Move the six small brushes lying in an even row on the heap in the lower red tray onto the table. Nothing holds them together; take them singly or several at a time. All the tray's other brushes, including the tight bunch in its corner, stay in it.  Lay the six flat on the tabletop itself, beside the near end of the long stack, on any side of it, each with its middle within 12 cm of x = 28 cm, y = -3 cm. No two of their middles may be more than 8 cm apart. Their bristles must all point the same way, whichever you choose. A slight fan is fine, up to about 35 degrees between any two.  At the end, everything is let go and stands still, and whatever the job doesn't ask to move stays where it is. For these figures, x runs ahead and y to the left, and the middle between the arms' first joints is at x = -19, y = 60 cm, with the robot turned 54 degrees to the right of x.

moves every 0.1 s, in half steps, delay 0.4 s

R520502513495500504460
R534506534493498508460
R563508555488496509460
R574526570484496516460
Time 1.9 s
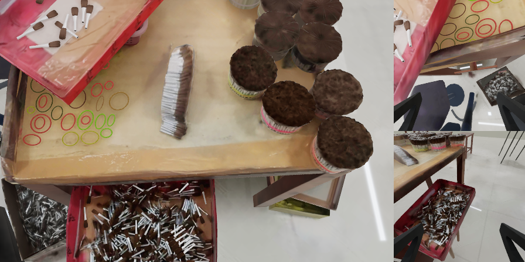C569 R459650225581535546549501413099e364662158 L407648321556579525491536407099e307640323

R586550581480496521471
R589566587479494523486
R580592591477494526500
R569606590476494528500
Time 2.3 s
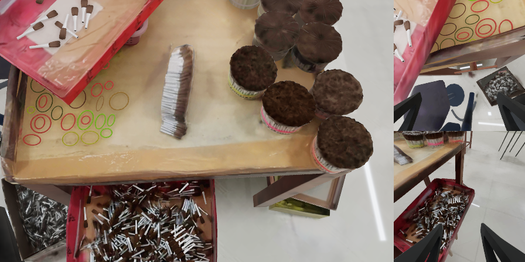C569 R468650230580542544549498413041e374661164 L407648321556579525491536407100e307640323

R549618581478494527500
R538616568478494524500
R520612554480494523500
R513604548482494520500
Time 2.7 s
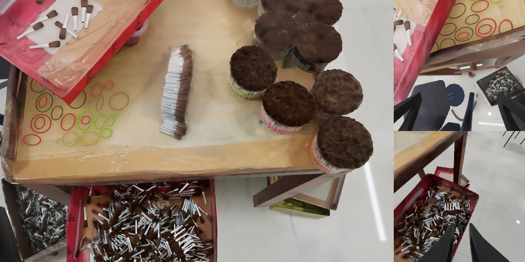C569 R487659243573557537550492414019e394655176 L407648321556579525491536407100e307640323

R502590538488496514500
R493582535492496511500
R486566526493496508500
R485554524496496507500
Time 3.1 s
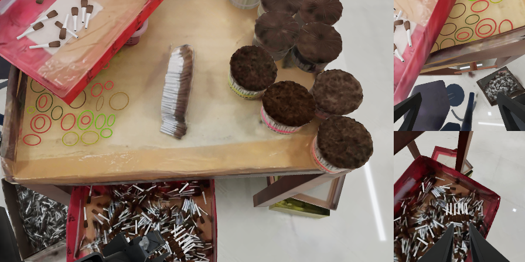C569 R497677253565570531553488416019e406648187 L407648321556579525491536407099e307640323

R487530520
R486514517
R488504518
R489502519
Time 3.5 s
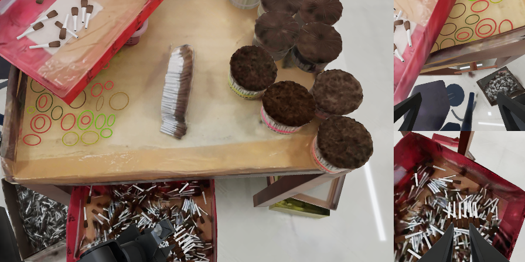C569 R499689256562574528554487417019e411644192 L407648321556579525491536407099e307640323

R488502518
R488504518
R489504517
R493504508
hold
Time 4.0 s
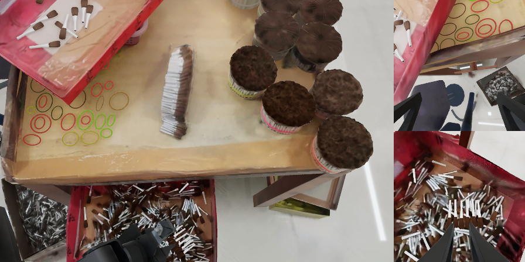C569 R498692256561574527554487417019e411643193 L407648321556579525491536407099e307640323

hold
hold
R515506510
R530514521500502496500
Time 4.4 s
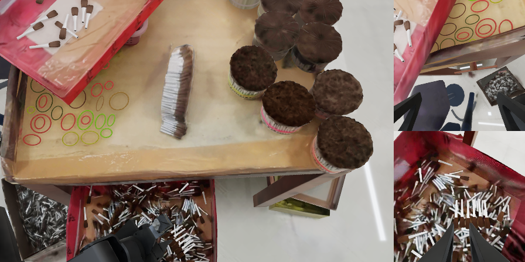C569 R497692259560575528555487417019e411642194 L407648321556579525491536407099e307640323

R532516524
R520524522
R510530507
R503528499497502505500
R496520495
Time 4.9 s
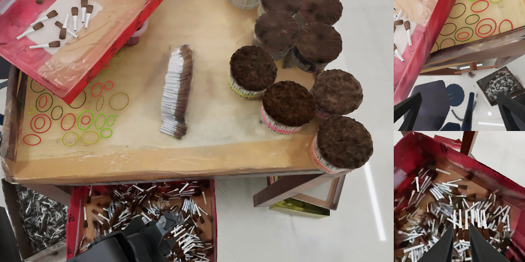C569 R502692261563572529554486417019e415638197 L407648321556579525491536407099e307640323

R492514498
R493508501
R493508501
R495506502
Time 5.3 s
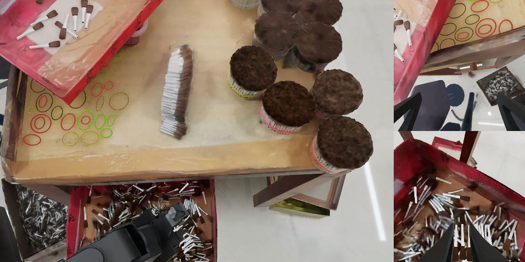C569 R505694264563572528554485417019e421629203 L407648321556579525491536407099e307640323

R495508502
R496508500
hold
R502496501
R502496501
R502496501
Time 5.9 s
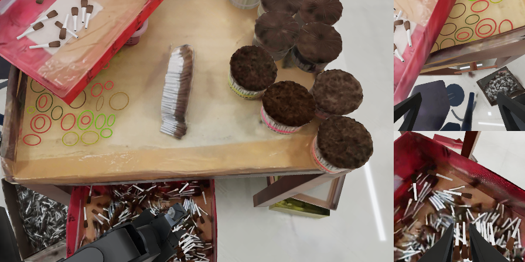C569 R504696264562573528554485417019e422629203 L407648321556579525491536407099e307640323

hold
hold
R502496501
R502496501
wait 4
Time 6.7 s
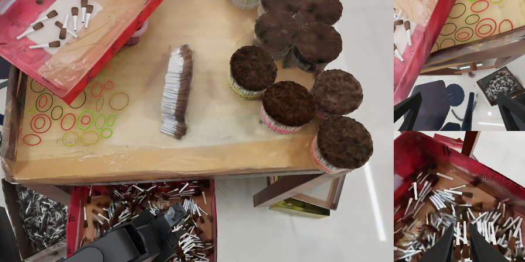C569 R504696264562573528554486417019e422629203 L407648321556579525491536407099e307640323

R497504496
R498506495
R497508494
R498508492
R499506493
R501504494
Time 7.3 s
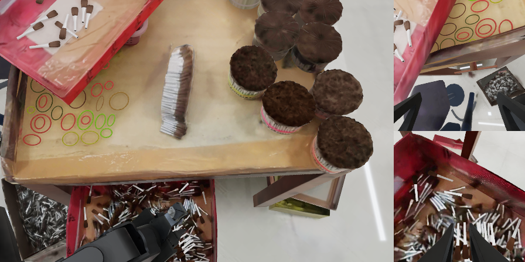C569 R505695264562573528554486417019e421629203 L407648321556579525491536407099e307640323

R503502495
R501502494
R500502496
hold
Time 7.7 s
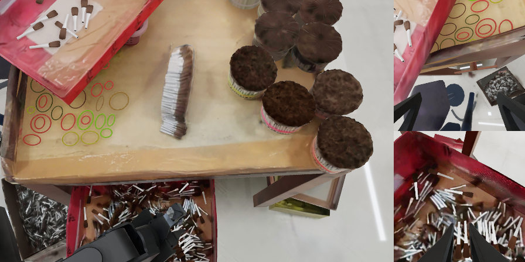C569 R504696264562573528554486417019e421630203 L407648321556579525491536407099e307640323

R502502496501498503500
R503504495
R506502494
R506504489
R506500489
R508496493
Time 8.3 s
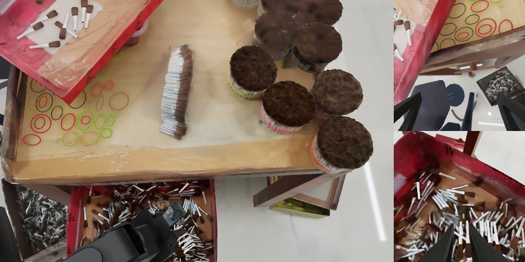C569 R504696265561573530555487418019e421630203 L407648321556579525491536407099e307640323

R509494491
R508496493
R510494494
R507494495
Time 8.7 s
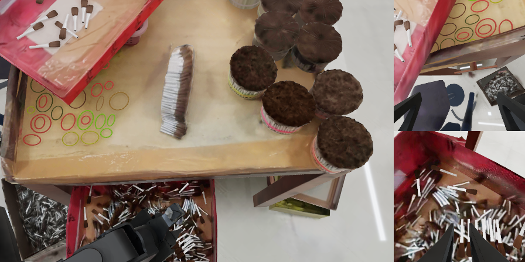C569 R503697264561574530555487418019e421630203 L407648321556579525491536407099e307640323

R504498497
hold
hold
hold
R491512495
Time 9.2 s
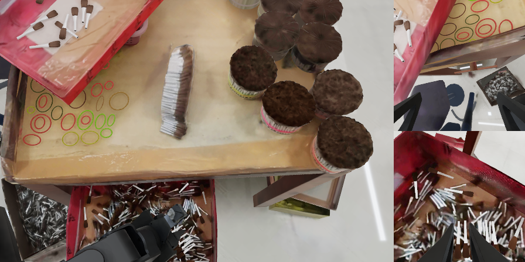C569 R504696264561573529555487417019e422629203 L407648321556579525491536407099e307640323

R486522492498500504500
R482528490
R479532489497500505500
R477536488497500505500
R481530489
R484522491
R486522492
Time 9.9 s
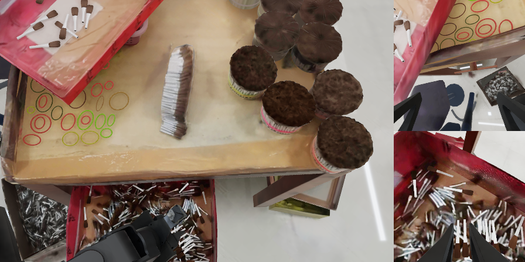C569 R504697263561574529555487417019e421630202 L407648321556579525491536407099e307640323

R486522492498500504495
R484522491498500504495
R484522491496500503493
R486522492496500503494
R486522492496500503495
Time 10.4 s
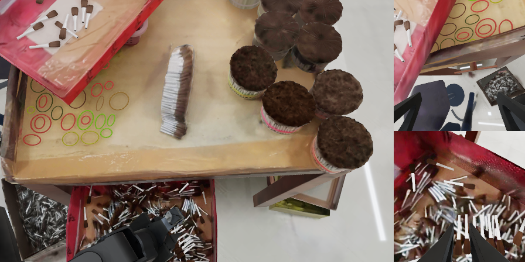C569 R502699263560574529555487418019e421631202 L407648321556579525491536407099e307640323

R487522491495500504495
R499504497497500501495
R510486503500500500495
R519474508501502498495
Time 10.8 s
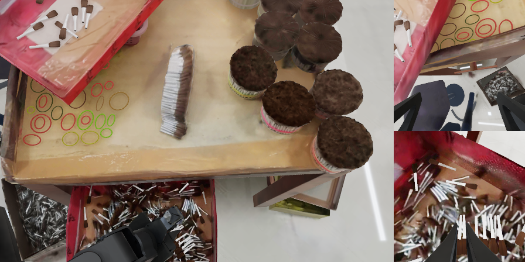C569 R502699263560574530556488418010e420631202 L407648321556579525491536407099e307640323

R526464512501500494495
R530452516504500493506
R536438522505500491500
R538438523506498489500
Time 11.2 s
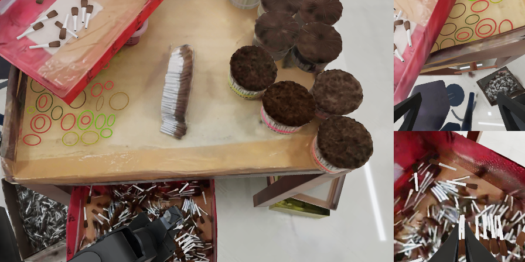C569 R502699263560574530556488418007e421631202 L407648321556579525491536407099e307640323

R531446522505498491500
R524456518504498493500
R519464515504498493500
R520464513504500493500
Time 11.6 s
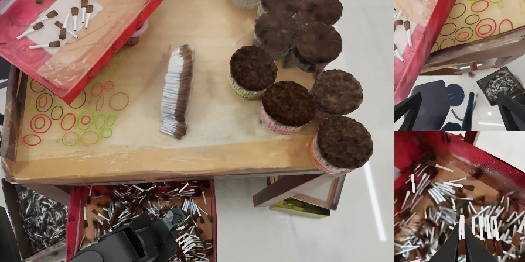C569 R503697263561574528555487417007e421630203 L407648321556579525491536407099e307640323

R520466513504500493500
R517468514503498495500
R514474512
R506486506
hold
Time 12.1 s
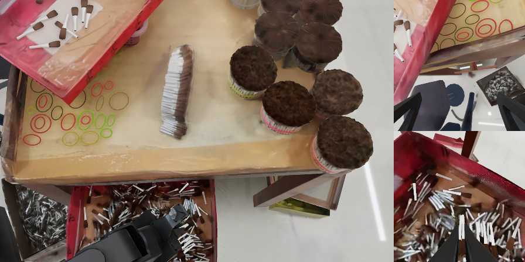C569 R505695264562573529555487417007e422628203 L407648321556579525491536407099e307640323

hold
R498506499
R498506499
R496508498
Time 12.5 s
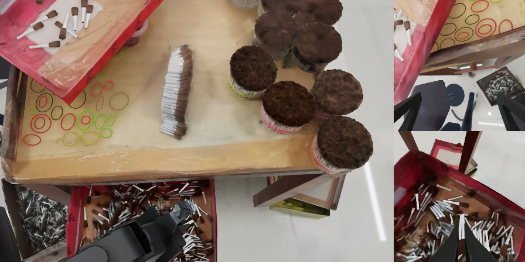C569 R507691265563572530554487417007e423627204 L407648321556579525491536407099e307640323

R495508497
R496506498
hold
hold
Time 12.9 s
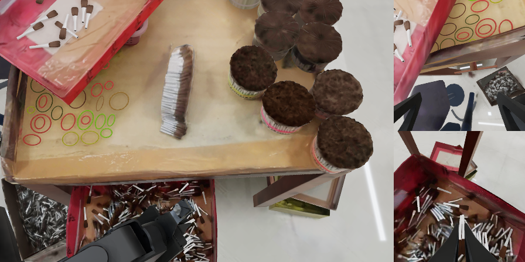C569 R508690266564571530554487417007e423627204 L407648321556579525491536407099e307640323

R496478500501496503500
R493452501501494503500
R498404504506492497500
R498378508506488497500
R489350524510486494500
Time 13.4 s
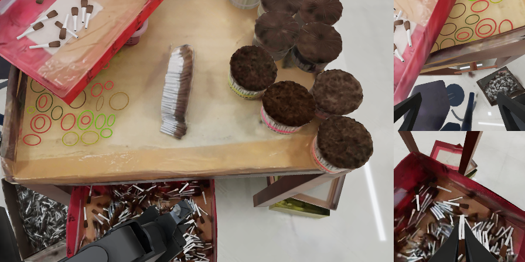C569 R507691265561573530555487418007e423628203 L407648321556579525491536407099e307640323

R477342533511484497500
R460356556512482500500
R451376569509484500500
R443412592508482502500
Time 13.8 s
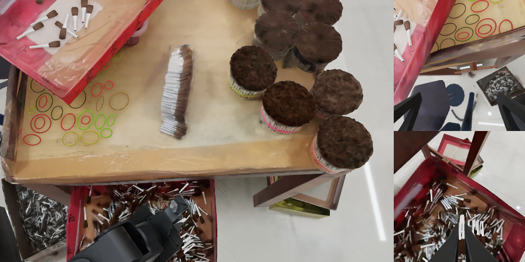C569 R503678265554577533562490422007e419635198 L407648321556579525491536407099e307640323

R437428620511480501500e503472554
R445462618508482502500e508466552
R459496601504484502500
R466530579501488507500
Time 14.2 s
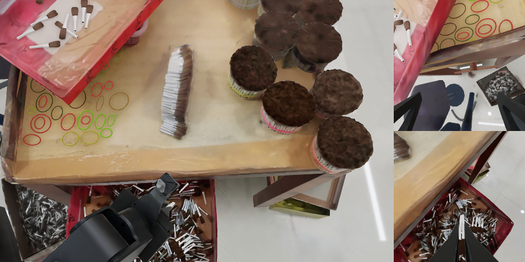C569 R496658272548579539569493428007e418635199 L407648321556579525491536407099e307640323

R470542568500490509500
R478536554501492507500
R484528546500492504500
R488520530501494503500e514474512
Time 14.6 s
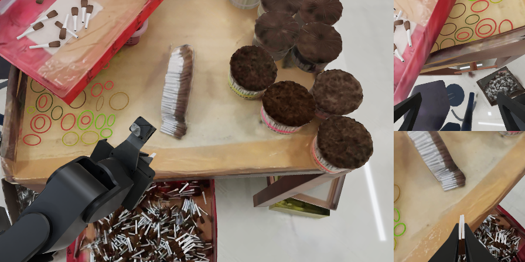C569 R488652291543576548577497436007e419630208 L407648321556579525491536407099e307640323

R488518518e513482505
R494514506
R503510499
R504506497
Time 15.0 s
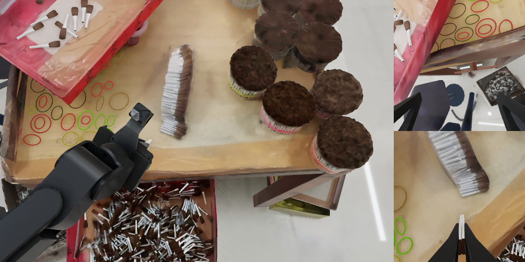C569 R485659300538577550579500439007e420626213 L407648321556579525491536407099e307640323

R501506498
R501506498
R501506498
R499506497
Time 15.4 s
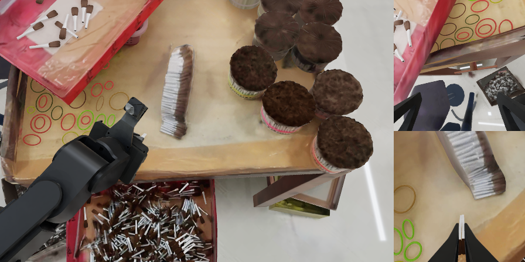C569 R483661302537577551581500441007e420624213 L407648321556579525491536407099e307640323

R499506497
R499504497
R499504497
R501504498
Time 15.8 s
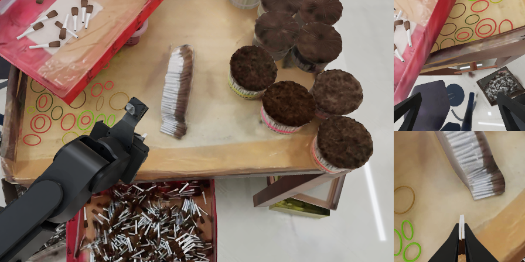C569 R484661302538577551581500441007e421624213 L407648321556579525491536407099e307640323

hold
R499504497
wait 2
R501500498500500500514
R501500498500500500511
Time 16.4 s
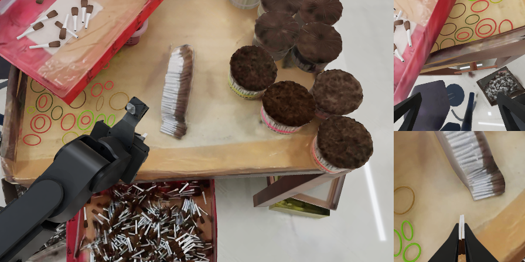C569 R484661302537577551581500441007e421623213 L407648321556579525491536407099e307640323

R500500500500500500507
R496500503
R496500503
R496500503
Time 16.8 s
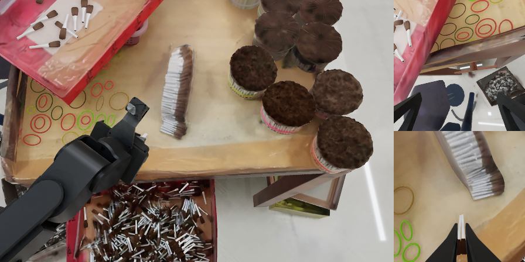C569 R484661302538577551580500440013e421623213 L407648321556579525491536407099e307640323

R502490505
R505480507501500498500
R514464512503500495508
R519450515504500493508
R526432519506500489511
R527424522508500489507
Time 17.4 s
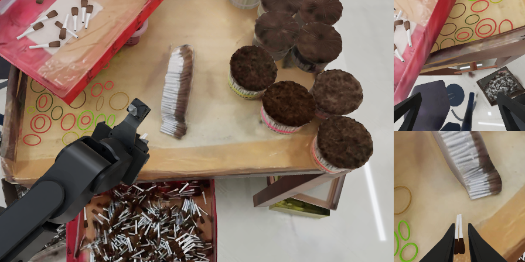C569 R484661302538578551580500440017e421623213 L407648321556579525491536407099e307640323

R532432495506504489494e523478487
R539440466503508490493e522492469
R562454424500514484494
R572464405503518486500
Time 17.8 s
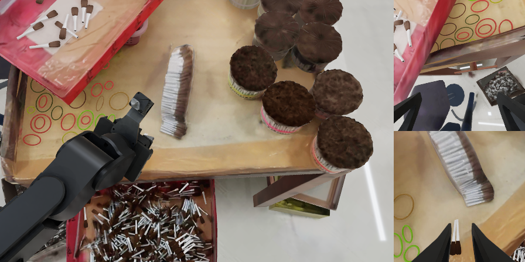C569 R487655303540576551580498440027e423621213 L407648321556579525491536407099e307640323

R567504393504520489500
R567528389501522489500
R562552399501522489500
R557564413502522488500
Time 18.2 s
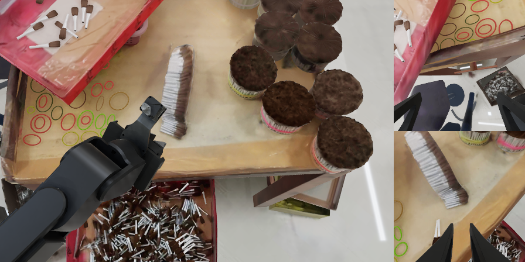C569 R494648294546574549576495436021e426620208 L407648321556579525491536407099e307640323

R541582433500520491500
R529604443497518496500
R518606459496516500500
R509600471496516500500
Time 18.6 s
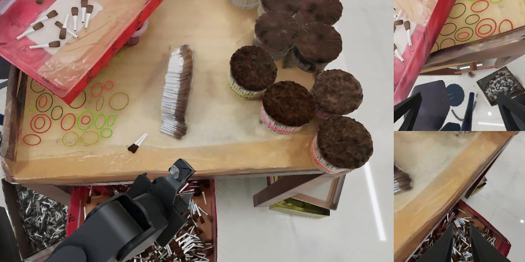C569 R507656274558570542566490425021e427626197 L407648321556579525491536407099e307640323

R500584488497508501500
R489568512
R488542514499500502500
R484530505497500505500
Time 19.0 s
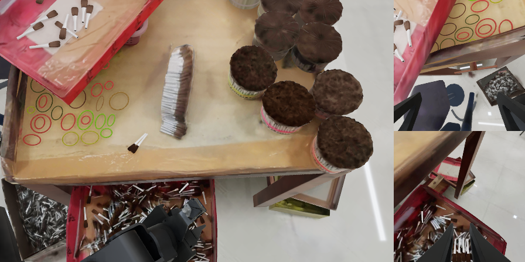C569 R513674263566567533555487418021e426628195 L407648321556579525491536407099e307640323

R479526505
R479522505501500503500
R479522505
R486510508
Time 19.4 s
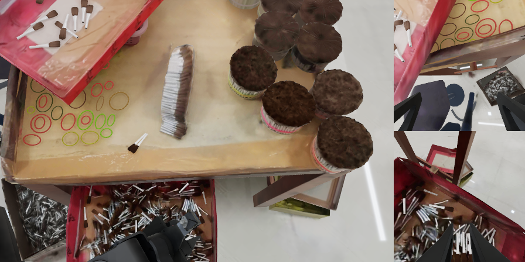C569 R511689260566569530553486417021e426626198 L407648321556579525491536407099e307640323

R497494514
R500488516
R502486517
R502486517
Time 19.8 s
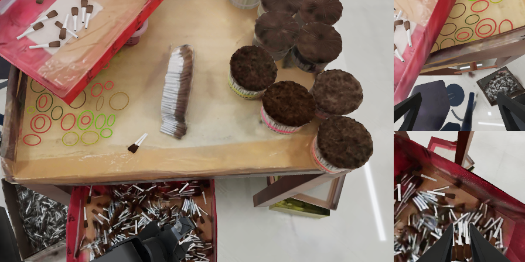C569 R508695258563572529554486417021e425628198 L407648321556579525491536407099e307640323

R502486517
R502486517
R500488516
R500490513
R501494507
R503494504
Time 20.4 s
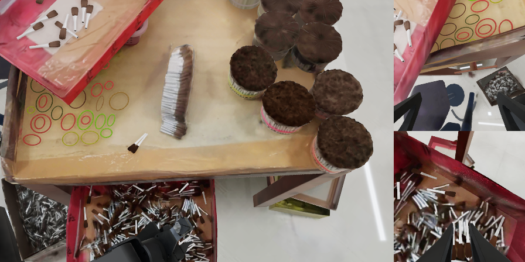C569 R508695258564572529554486417021e424628198 L407648321556579525491536407099e307640323

R503494504
R503494504
R503494504
R503494504
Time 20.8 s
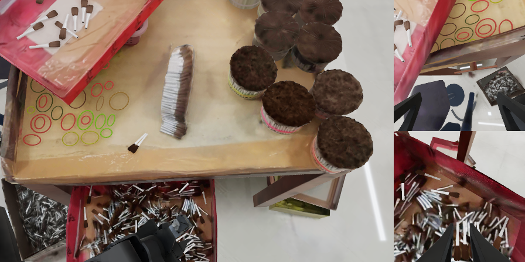C569 R507695260564571530554487417021e424628198 L407648321556579525491536407099e307640323

R501496503
R502496501
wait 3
R497504496498500504500
R497508494
R498506495
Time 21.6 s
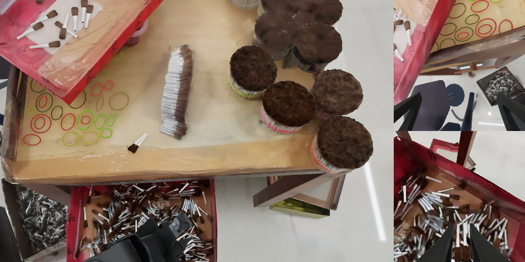C569 R507694260564571530554487417021e424628198 L407648321556579525491536407099e307640323

R498504495
R498506495
R498504495
R499506493
R499506493
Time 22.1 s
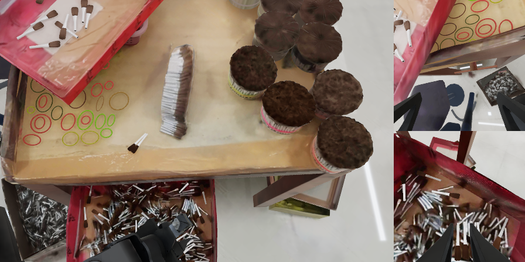C569 R507695260563572530554487417021e424628198 L407648321556579525491536407099e307640323

R499506493
R499506493
R499506493
R500504496
R499506497
R497506496
R500504496
hold
R498504499
R498504499
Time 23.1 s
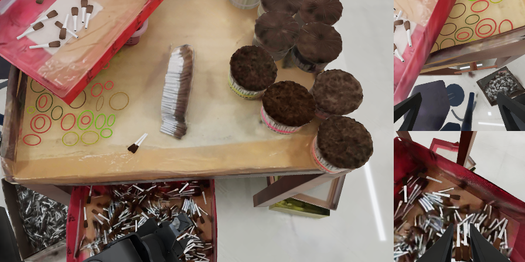C569 R507694260564571530554487417021e424628198 L407648321556579525491536407099e307640323

hold
hold
hold
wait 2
R493510496497500501500
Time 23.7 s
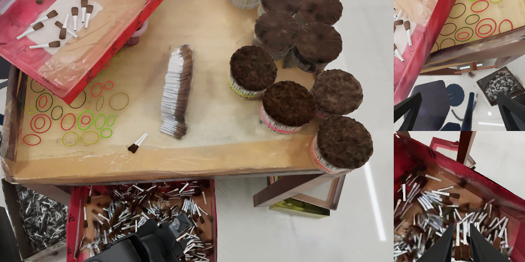C569 R507695260563572530554487417021e424629198 L407648321556579525491536407099e307640323

R486520492496500503500
R482526490
R481530489498500504500
R483522493
R487516495498500504500
R487516495
R488516498
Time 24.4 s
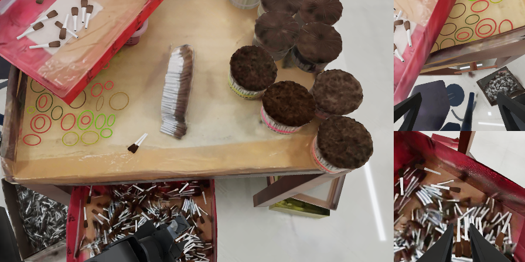C569 R505697259562573529554487417021e423629198 L407648321556579525491536407099e307640323

R488516498499498502495
R489516496499500502495
R489516494498500504493
R490516493496500503493
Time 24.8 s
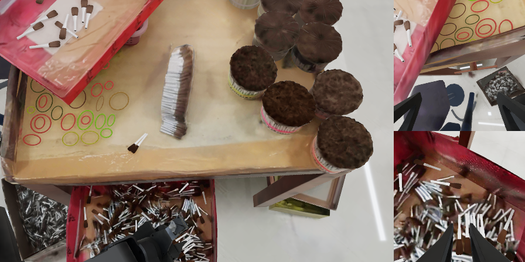C569 R505698258562573529554487417021e423630198 L407648321556579525491536407099e307640323

R490516493497500501494
R490516493499500502495
R503498499500500500495
R516480504501500498495
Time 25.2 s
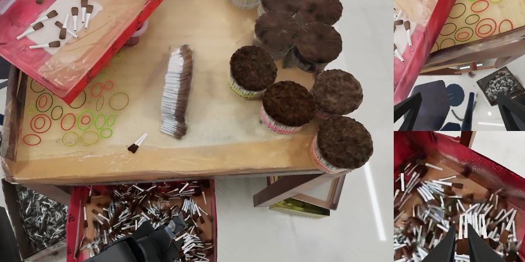C569 R504698259562573529555487417013e423630198 L407648321556579525491536407099e307640323

R523468508502500496495
R530456512501500494495
R535446515502500492506
R543432521506500489500
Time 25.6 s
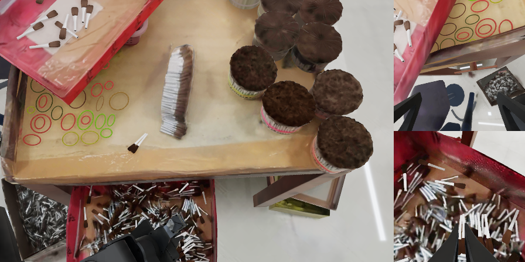C569 R504698260562573530555487417007e423630198 L407648321556579525491536407099e307640323

R540434522506500489500
R533448518505500491500
R524462515504500493500
R520466513503498495500
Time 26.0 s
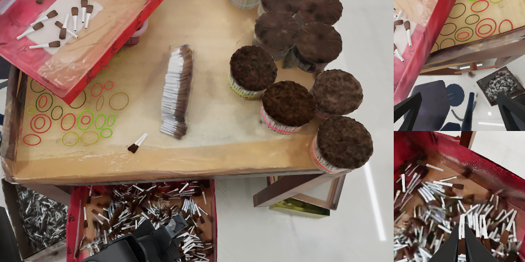C569 R505697260562573529554487417007e423629199 L407648321556579525491536407099e307640323

R519462515504498493500
R521460516504500493500
R519466515504498493500
R516472513503498495500
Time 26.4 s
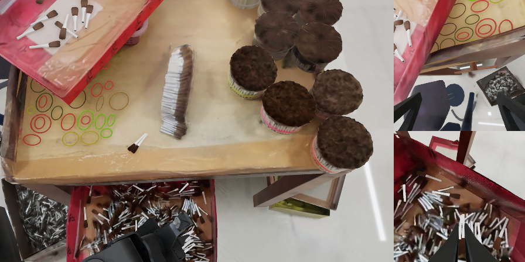C569 R507695260563572529553487417007e424628199 L407648321556579525491536407099e307640323

R506486506
hold
R497502501
hold
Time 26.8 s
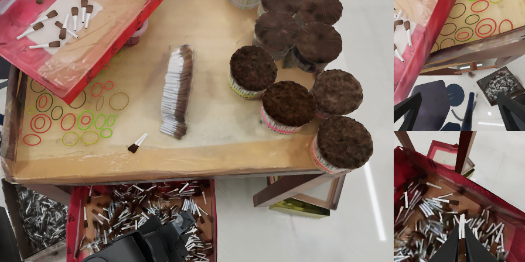C569 R509691261565570530553486416007e425627200 L407648321556579525491536407099e307640323

R498504499
R498504499
R496504498
R496504498
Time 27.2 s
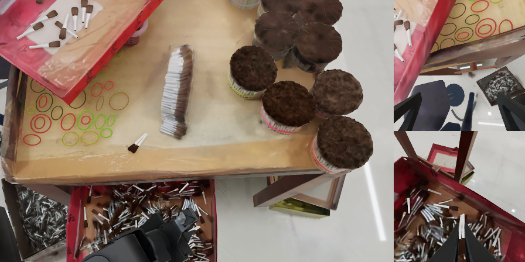C569 R510689262565570530553486416007e425626200 L407648321556579525491536407099e307640323

R498504499
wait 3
R497476501501496503500
R496450500501494503500
R498408504505490498500
R496384507507486499500
R488362523510484499500
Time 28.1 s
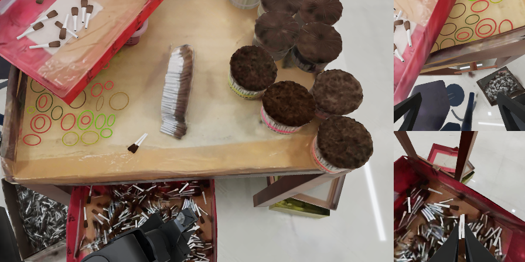C569 R509689262564571530554487417007e425627199 L407648321556579525491536407099e307640323

R476354532510482499500
R460366556509480500500
R455382566508482502500
R452418588507482504500
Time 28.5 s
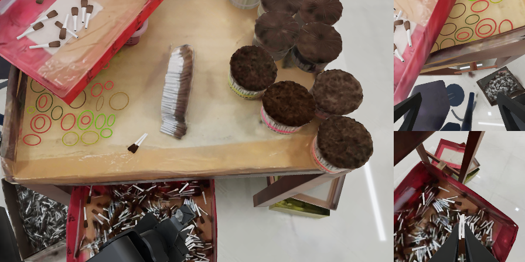C569 R506676262557575533561489421007e423632192 L407648321556579525491536407099e307640323

R450434612509482500500
R452470617509482505500
R458506602503484506500
R475536571500488509500
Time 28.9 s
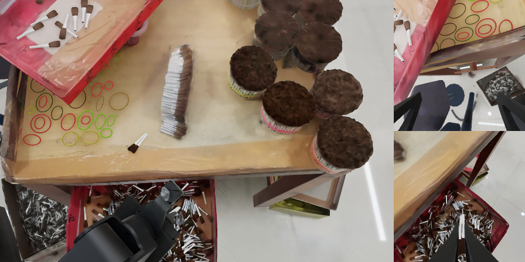C569 R499657269550577540569493428007e424631191 L407648321556579525491536407099e307640323

R483544557498490508500
R489538546498492508500
R490532540499494506500
R491524525
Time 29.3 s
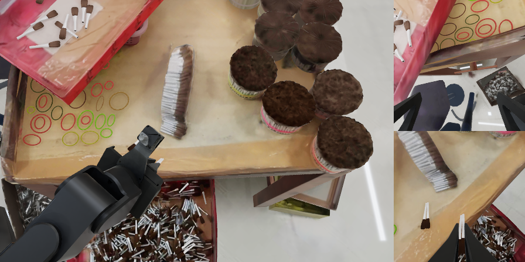C569 R491652289544575550577497436007e424627202 L407648321556579525491536407099e307640323

R492524511
R493518508
R493514508e508488502
R493508510e508488502
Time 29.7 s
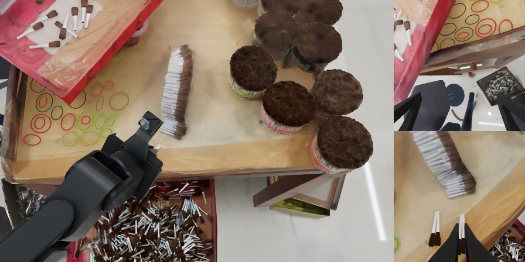C569 R490658296540576551579499439007e424623208 L407648321556579525491536407099e307640323

R498510499
R503508495
R503508495
R503508495
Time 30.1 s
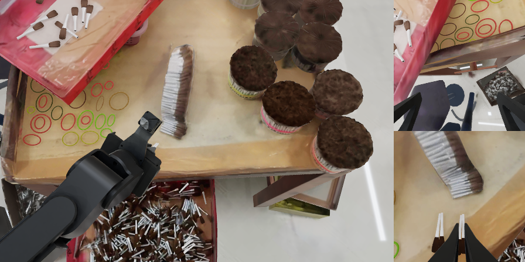C569 R489661298538576553580501440007e425622209 L407648321556579525491536407099e307640323

R503508495
R502508496
R500506496
R499506497
hold
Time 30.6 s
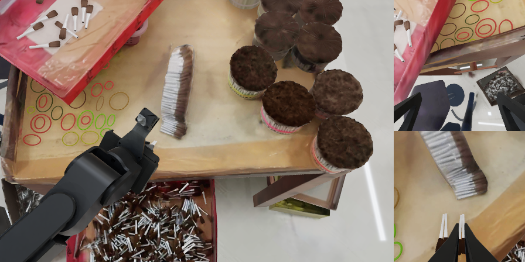C569 R488661299538576553580501440007e425621209 L407648321556579525491536407099e307640323

hold
R500502500500500500514
R500502500500500500510
R498502499500500500507
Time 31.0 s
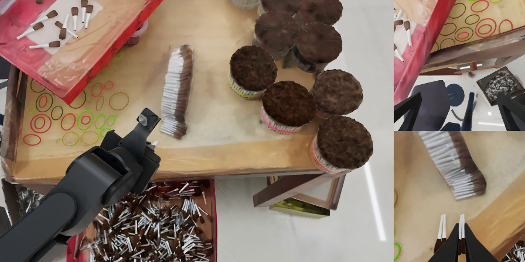C569 R489661299539576552580501440007e425620209 L407648321556579525491536407099e307640323

hold
hold
hold
R503492504
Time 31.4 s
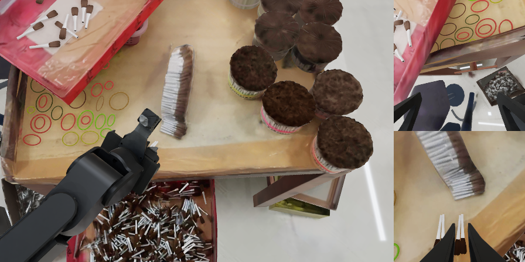C569 R489661298539576552580500440016e425620209 L407648321556579525491536407099e307640323

R506482506501498498500
R514466508503498495500
R521452511504500493500
R529434514506502489500
R533418518507500488500
R536424492506508489510
R542432464506518489510
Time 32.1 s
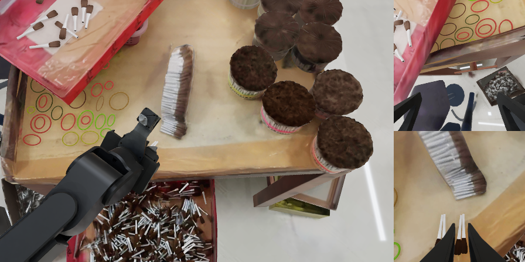C569 R489660299538576552581500441016e426620209 L407648321556579525491536407099e307640323

R554446429508526486506
R556468405507530488500e508532436
R559498391507534488500e502536433
R562512390504536484500
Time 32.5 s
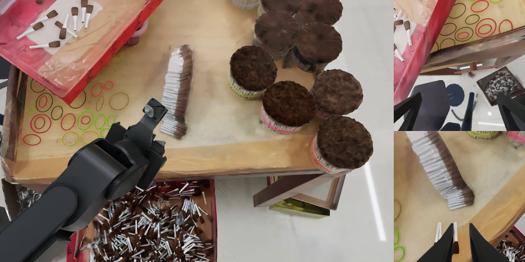C569 R494652298543575551578497438022e427617209 L407648321556579525491536407099e307640323

R551538407503534486500
R543558421507534488500
R538576434505534491500
R530596441500534496500
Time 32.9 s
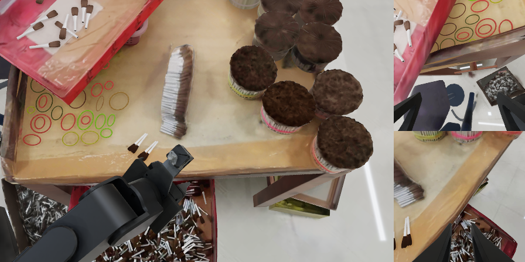C569 R505652278559571539561493421025e428623199 L407648321556579525491536407099e307640323

R516600463499528497500
R497596494502522501500
R490580510503512504500
R496558511503504504500
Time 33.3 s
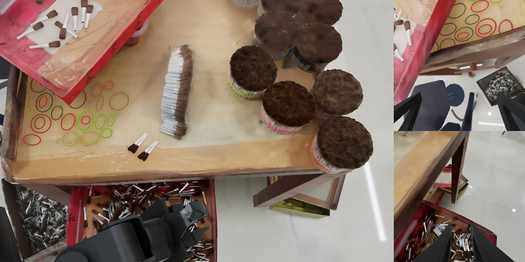C569 R515663261574563525539490408025e425628195 L407648321556579525491536407099e307640323

R495538502501502503500
R481538494498504508500
R477528504
R475528509502500505500
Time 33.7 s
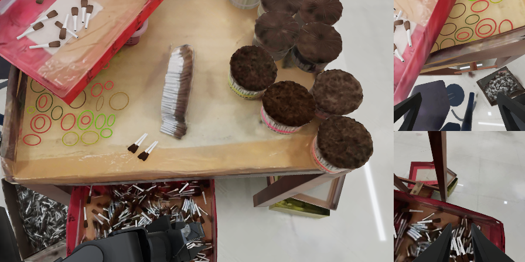C569 R515683257577562515527489404025e424627202 L407648321556579525491536407099e307640323

R479520509
R486508513
R493498517
R497490519
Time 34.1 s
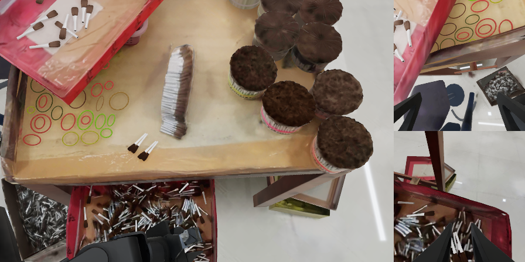C569 R513690254576564513527488404025e425625204 L407648321556579525491536407099e307640323

R498488520
R498488520
R498488520
R498488520
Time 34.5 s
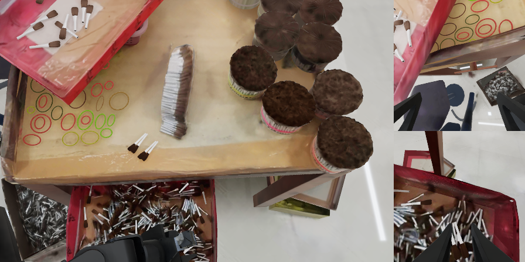C569 R511694253574566512527487405025e424626203 L407648321556579525491536407099e307640323

R499488518
R501488514
R503492506
R503494504
R504496502
R504496502
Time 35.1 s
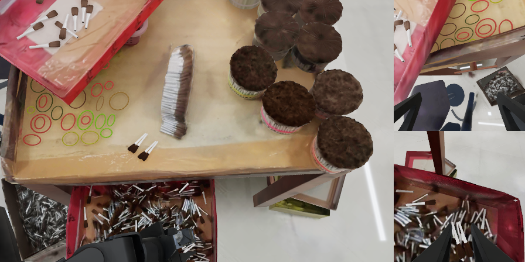C569 R510694254574566513527488404025e423627204 L407648321556579525491536407099e307640323

hold
hold
hold
hold
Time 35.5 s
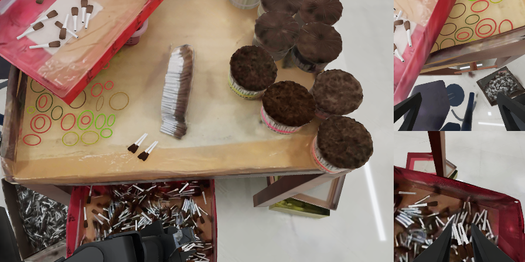C569 R510693255575565513527489404025e423627204 L407648321556579525491536407099e307640323

R492512493498500504500
R483526489
R480532487498500504500
R476538485497500505500
R480532487
R487522491498500504500
R487520491
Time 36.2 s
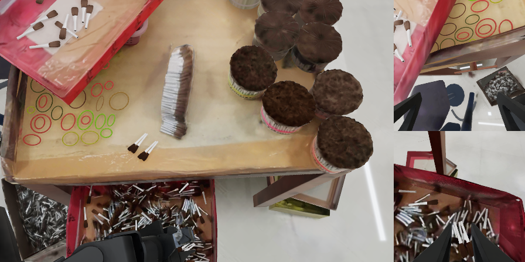C569 R509695255574566513527489404025e423627204 L407648321556579525491536407099e307640323

R489518492
R489518492499500502495
R487520491498500504495
R487520491498500504493
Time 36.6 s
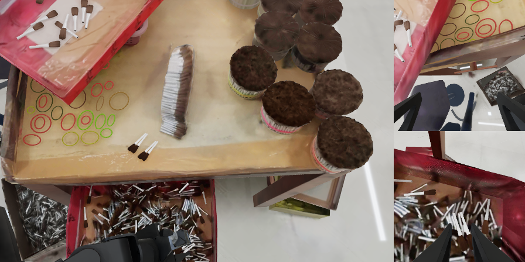C569 R507697254573567512527489404025e422628203 L407648321556579525491536407099e307640323

R488520489498500504493
R491520488497500501493
R492518489496500503494
R492518486496500503495
R492518485496502503495
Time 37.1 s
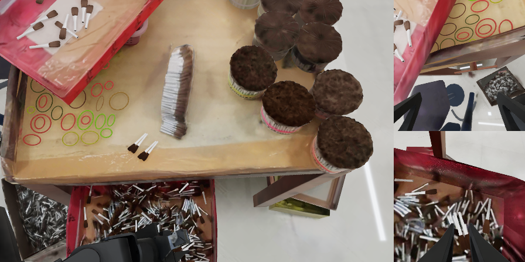C569 R507697254573567513527489404017e422629203 L407648321556579525491536407099e307640323

R504500493497502501495
R514482503501500498495
R523470504502500496495
R529460509503500495495
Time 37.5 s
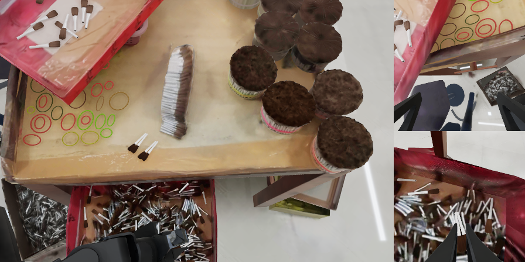C569 R507698254573567514528489404010e421629203 L407648321556579525491536407099e307640323

R536444517504500493495
R543432521504500489506
R540434522506500489500
R532448520505498491500
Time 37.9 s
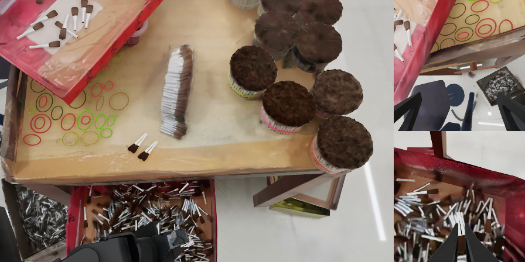C569 R507697254573567513527489404008e422629204 L407648321556579525491536407099e307640323

R524460515504498493500
R521464511504500493500
R523462512504500493500
R523460517504498493500
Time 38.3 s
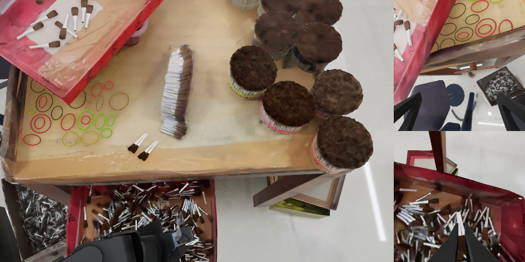C569 R509694255574566513527489404008e423627204 L407648321556579525491536407099e307640323

R520464513504500493500
R516474509503500495500
R504490505
R504494502
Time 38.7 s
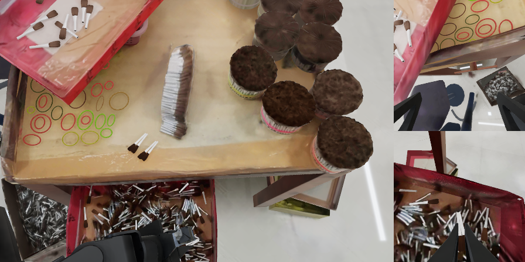C569 R510693255574566513527489404008e423626204 L407648321556579525491536407099e307640323

R503494504
hold
hold
R497474501500496500500
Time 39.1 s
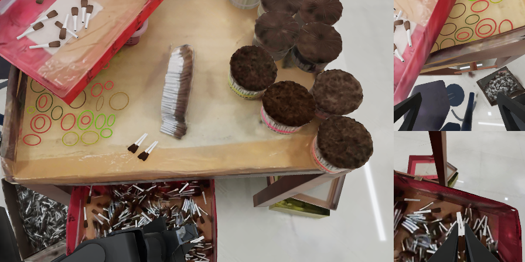C569 R512690256575564514527490404008e424625205 L407648321556579525491536407099e307640323

R495450502501490503500
R495414502504484497500
R491402495501484498500
R482374515505478496500
R471362532505474498500
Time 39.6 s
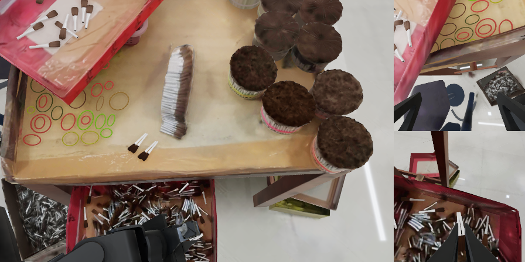C569 R511687258573567515528491404008e423627203 L407648321556579525491536407099e307640323

R459374550504476500500
R454392564503478499500
R450432587504476502500
R459450601504478502500
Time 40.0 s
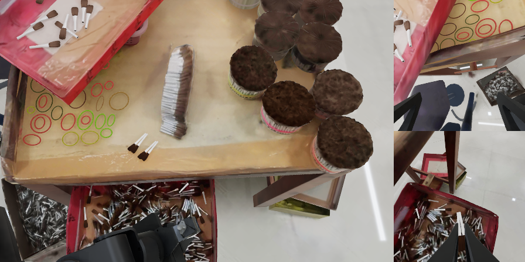C569 R507668259567570524540494409008e422633192 L407648321556579525491536407099e307640323

R458490607502480505500
R463524598500482509500
R475554566497488510500
R485560549495490509500
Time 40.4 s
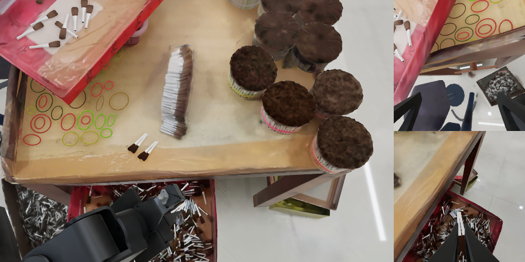C569 R500651270562570535553495415008e424631193 L407648321556579525491536407099e307640323

R488554539495492509500
R491546534496492507500
R492540519497496505500
R494538503495500504500
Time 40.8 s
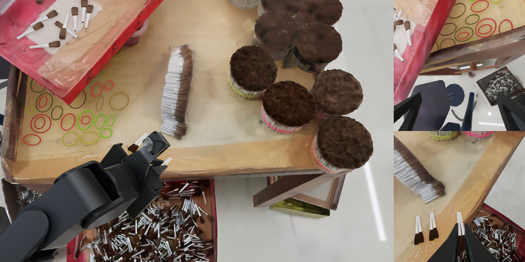C569 R495652288556571544563499422008e424626203 L407648321556579525491536407099e307640323

R493534501
R492528502
R491522504
R490516506e504494502
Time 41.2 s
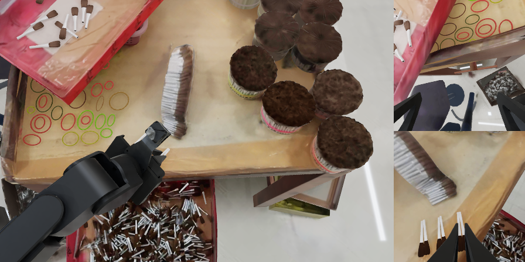C569 R494657293552572545566500425008e424624207 L407648321556579525491536407099e307640323

R490514506
R498510499
R503508495
R501508494
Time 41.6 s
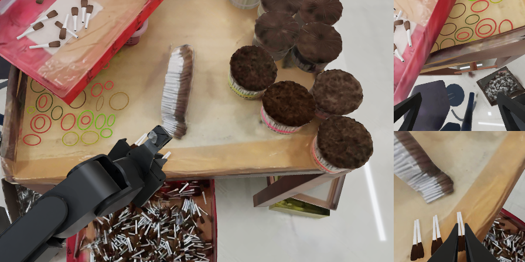C569 R494660293552573545566500425008e424623207 L407648321556579525491536407099e307640323

R500508496
R499508497
R499508497
R499506497
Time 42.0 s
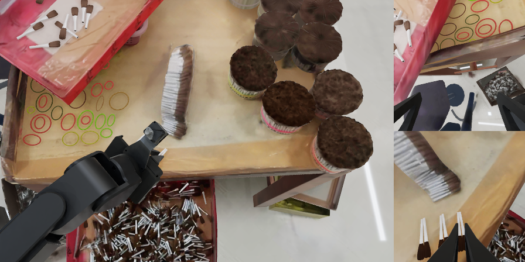C569 R493661294551573545567500425008e424623208 L407648321556579525491536407099e307640323

R496506498
R496506498
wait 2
R497502501500500500514
R499502502500500500511
R500502500500500500507
R498502499
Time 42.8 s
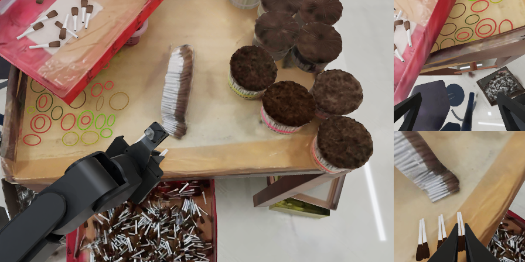C569 R493661294551573545566499425008e424623208 L407648321556579525491536407099e307640323

hold
hold
R504490502
R509480505501498498500
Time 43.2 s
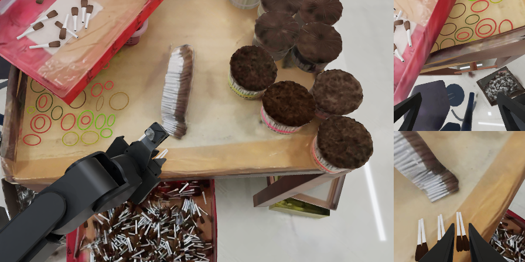C569 R493661293552573545566499425018e424623208 L407648321556579525491536407099e307640323

R516464509505500496500
R521450511504500493500
R526434514505500491500
R530424516506500489500
R513426505505500491500
R496432491
R484432484506500494500
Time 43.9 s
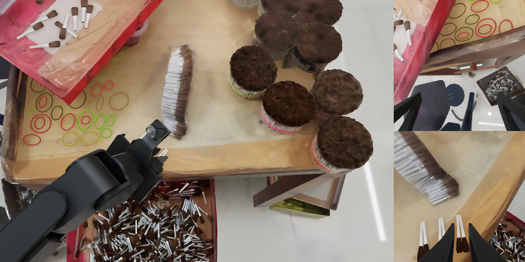C569 R495658294552572545566499425018e425621208 L407648321556579525491536407099e307640323

R480446471506500494500e504524455
R486466479504498493500e505516466
R498476492502498492500
R501480503
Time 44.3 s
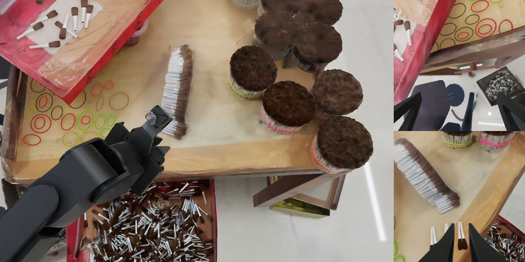C569 R495647295553571546566499425018e427619208 L407648321556579525491536407099e307640323

R498482504
R498482504
R498482504
R498488504
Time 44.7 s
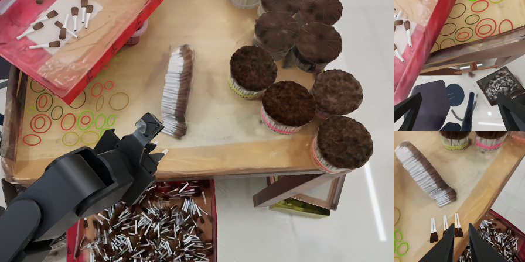C569 R493644291554570546566499425018e427622203 L407648321556579525491536407099e307640323

R499494502
hold
hold
hold
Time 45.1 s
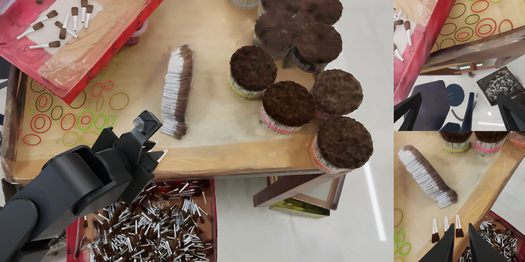C569 R493642291555569547566499425018e427622203 L407648321556579525491536407099e307640323

hold
hold
hold
hold
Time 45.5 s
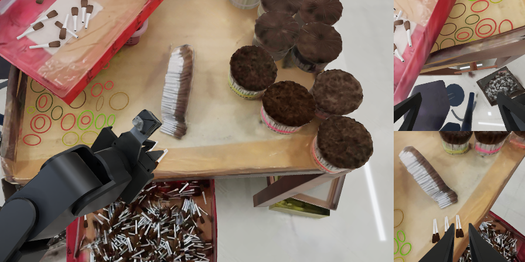C569 R492642292555569547566498425018e427622203 L407648321556579525491536407099e307640323

hold
hold
hold
hold
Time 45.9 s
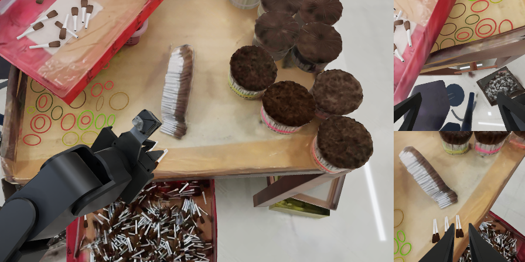C569 R493642292555569547566498425018e427622203 L407648321556579525491536407099e307640323

hold
hold
hold
hold
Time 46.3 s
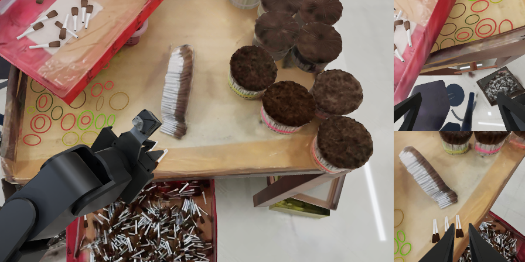C569 R493642292555569547566498425018e427622203 L407648321556579525491536407099e307640323

done
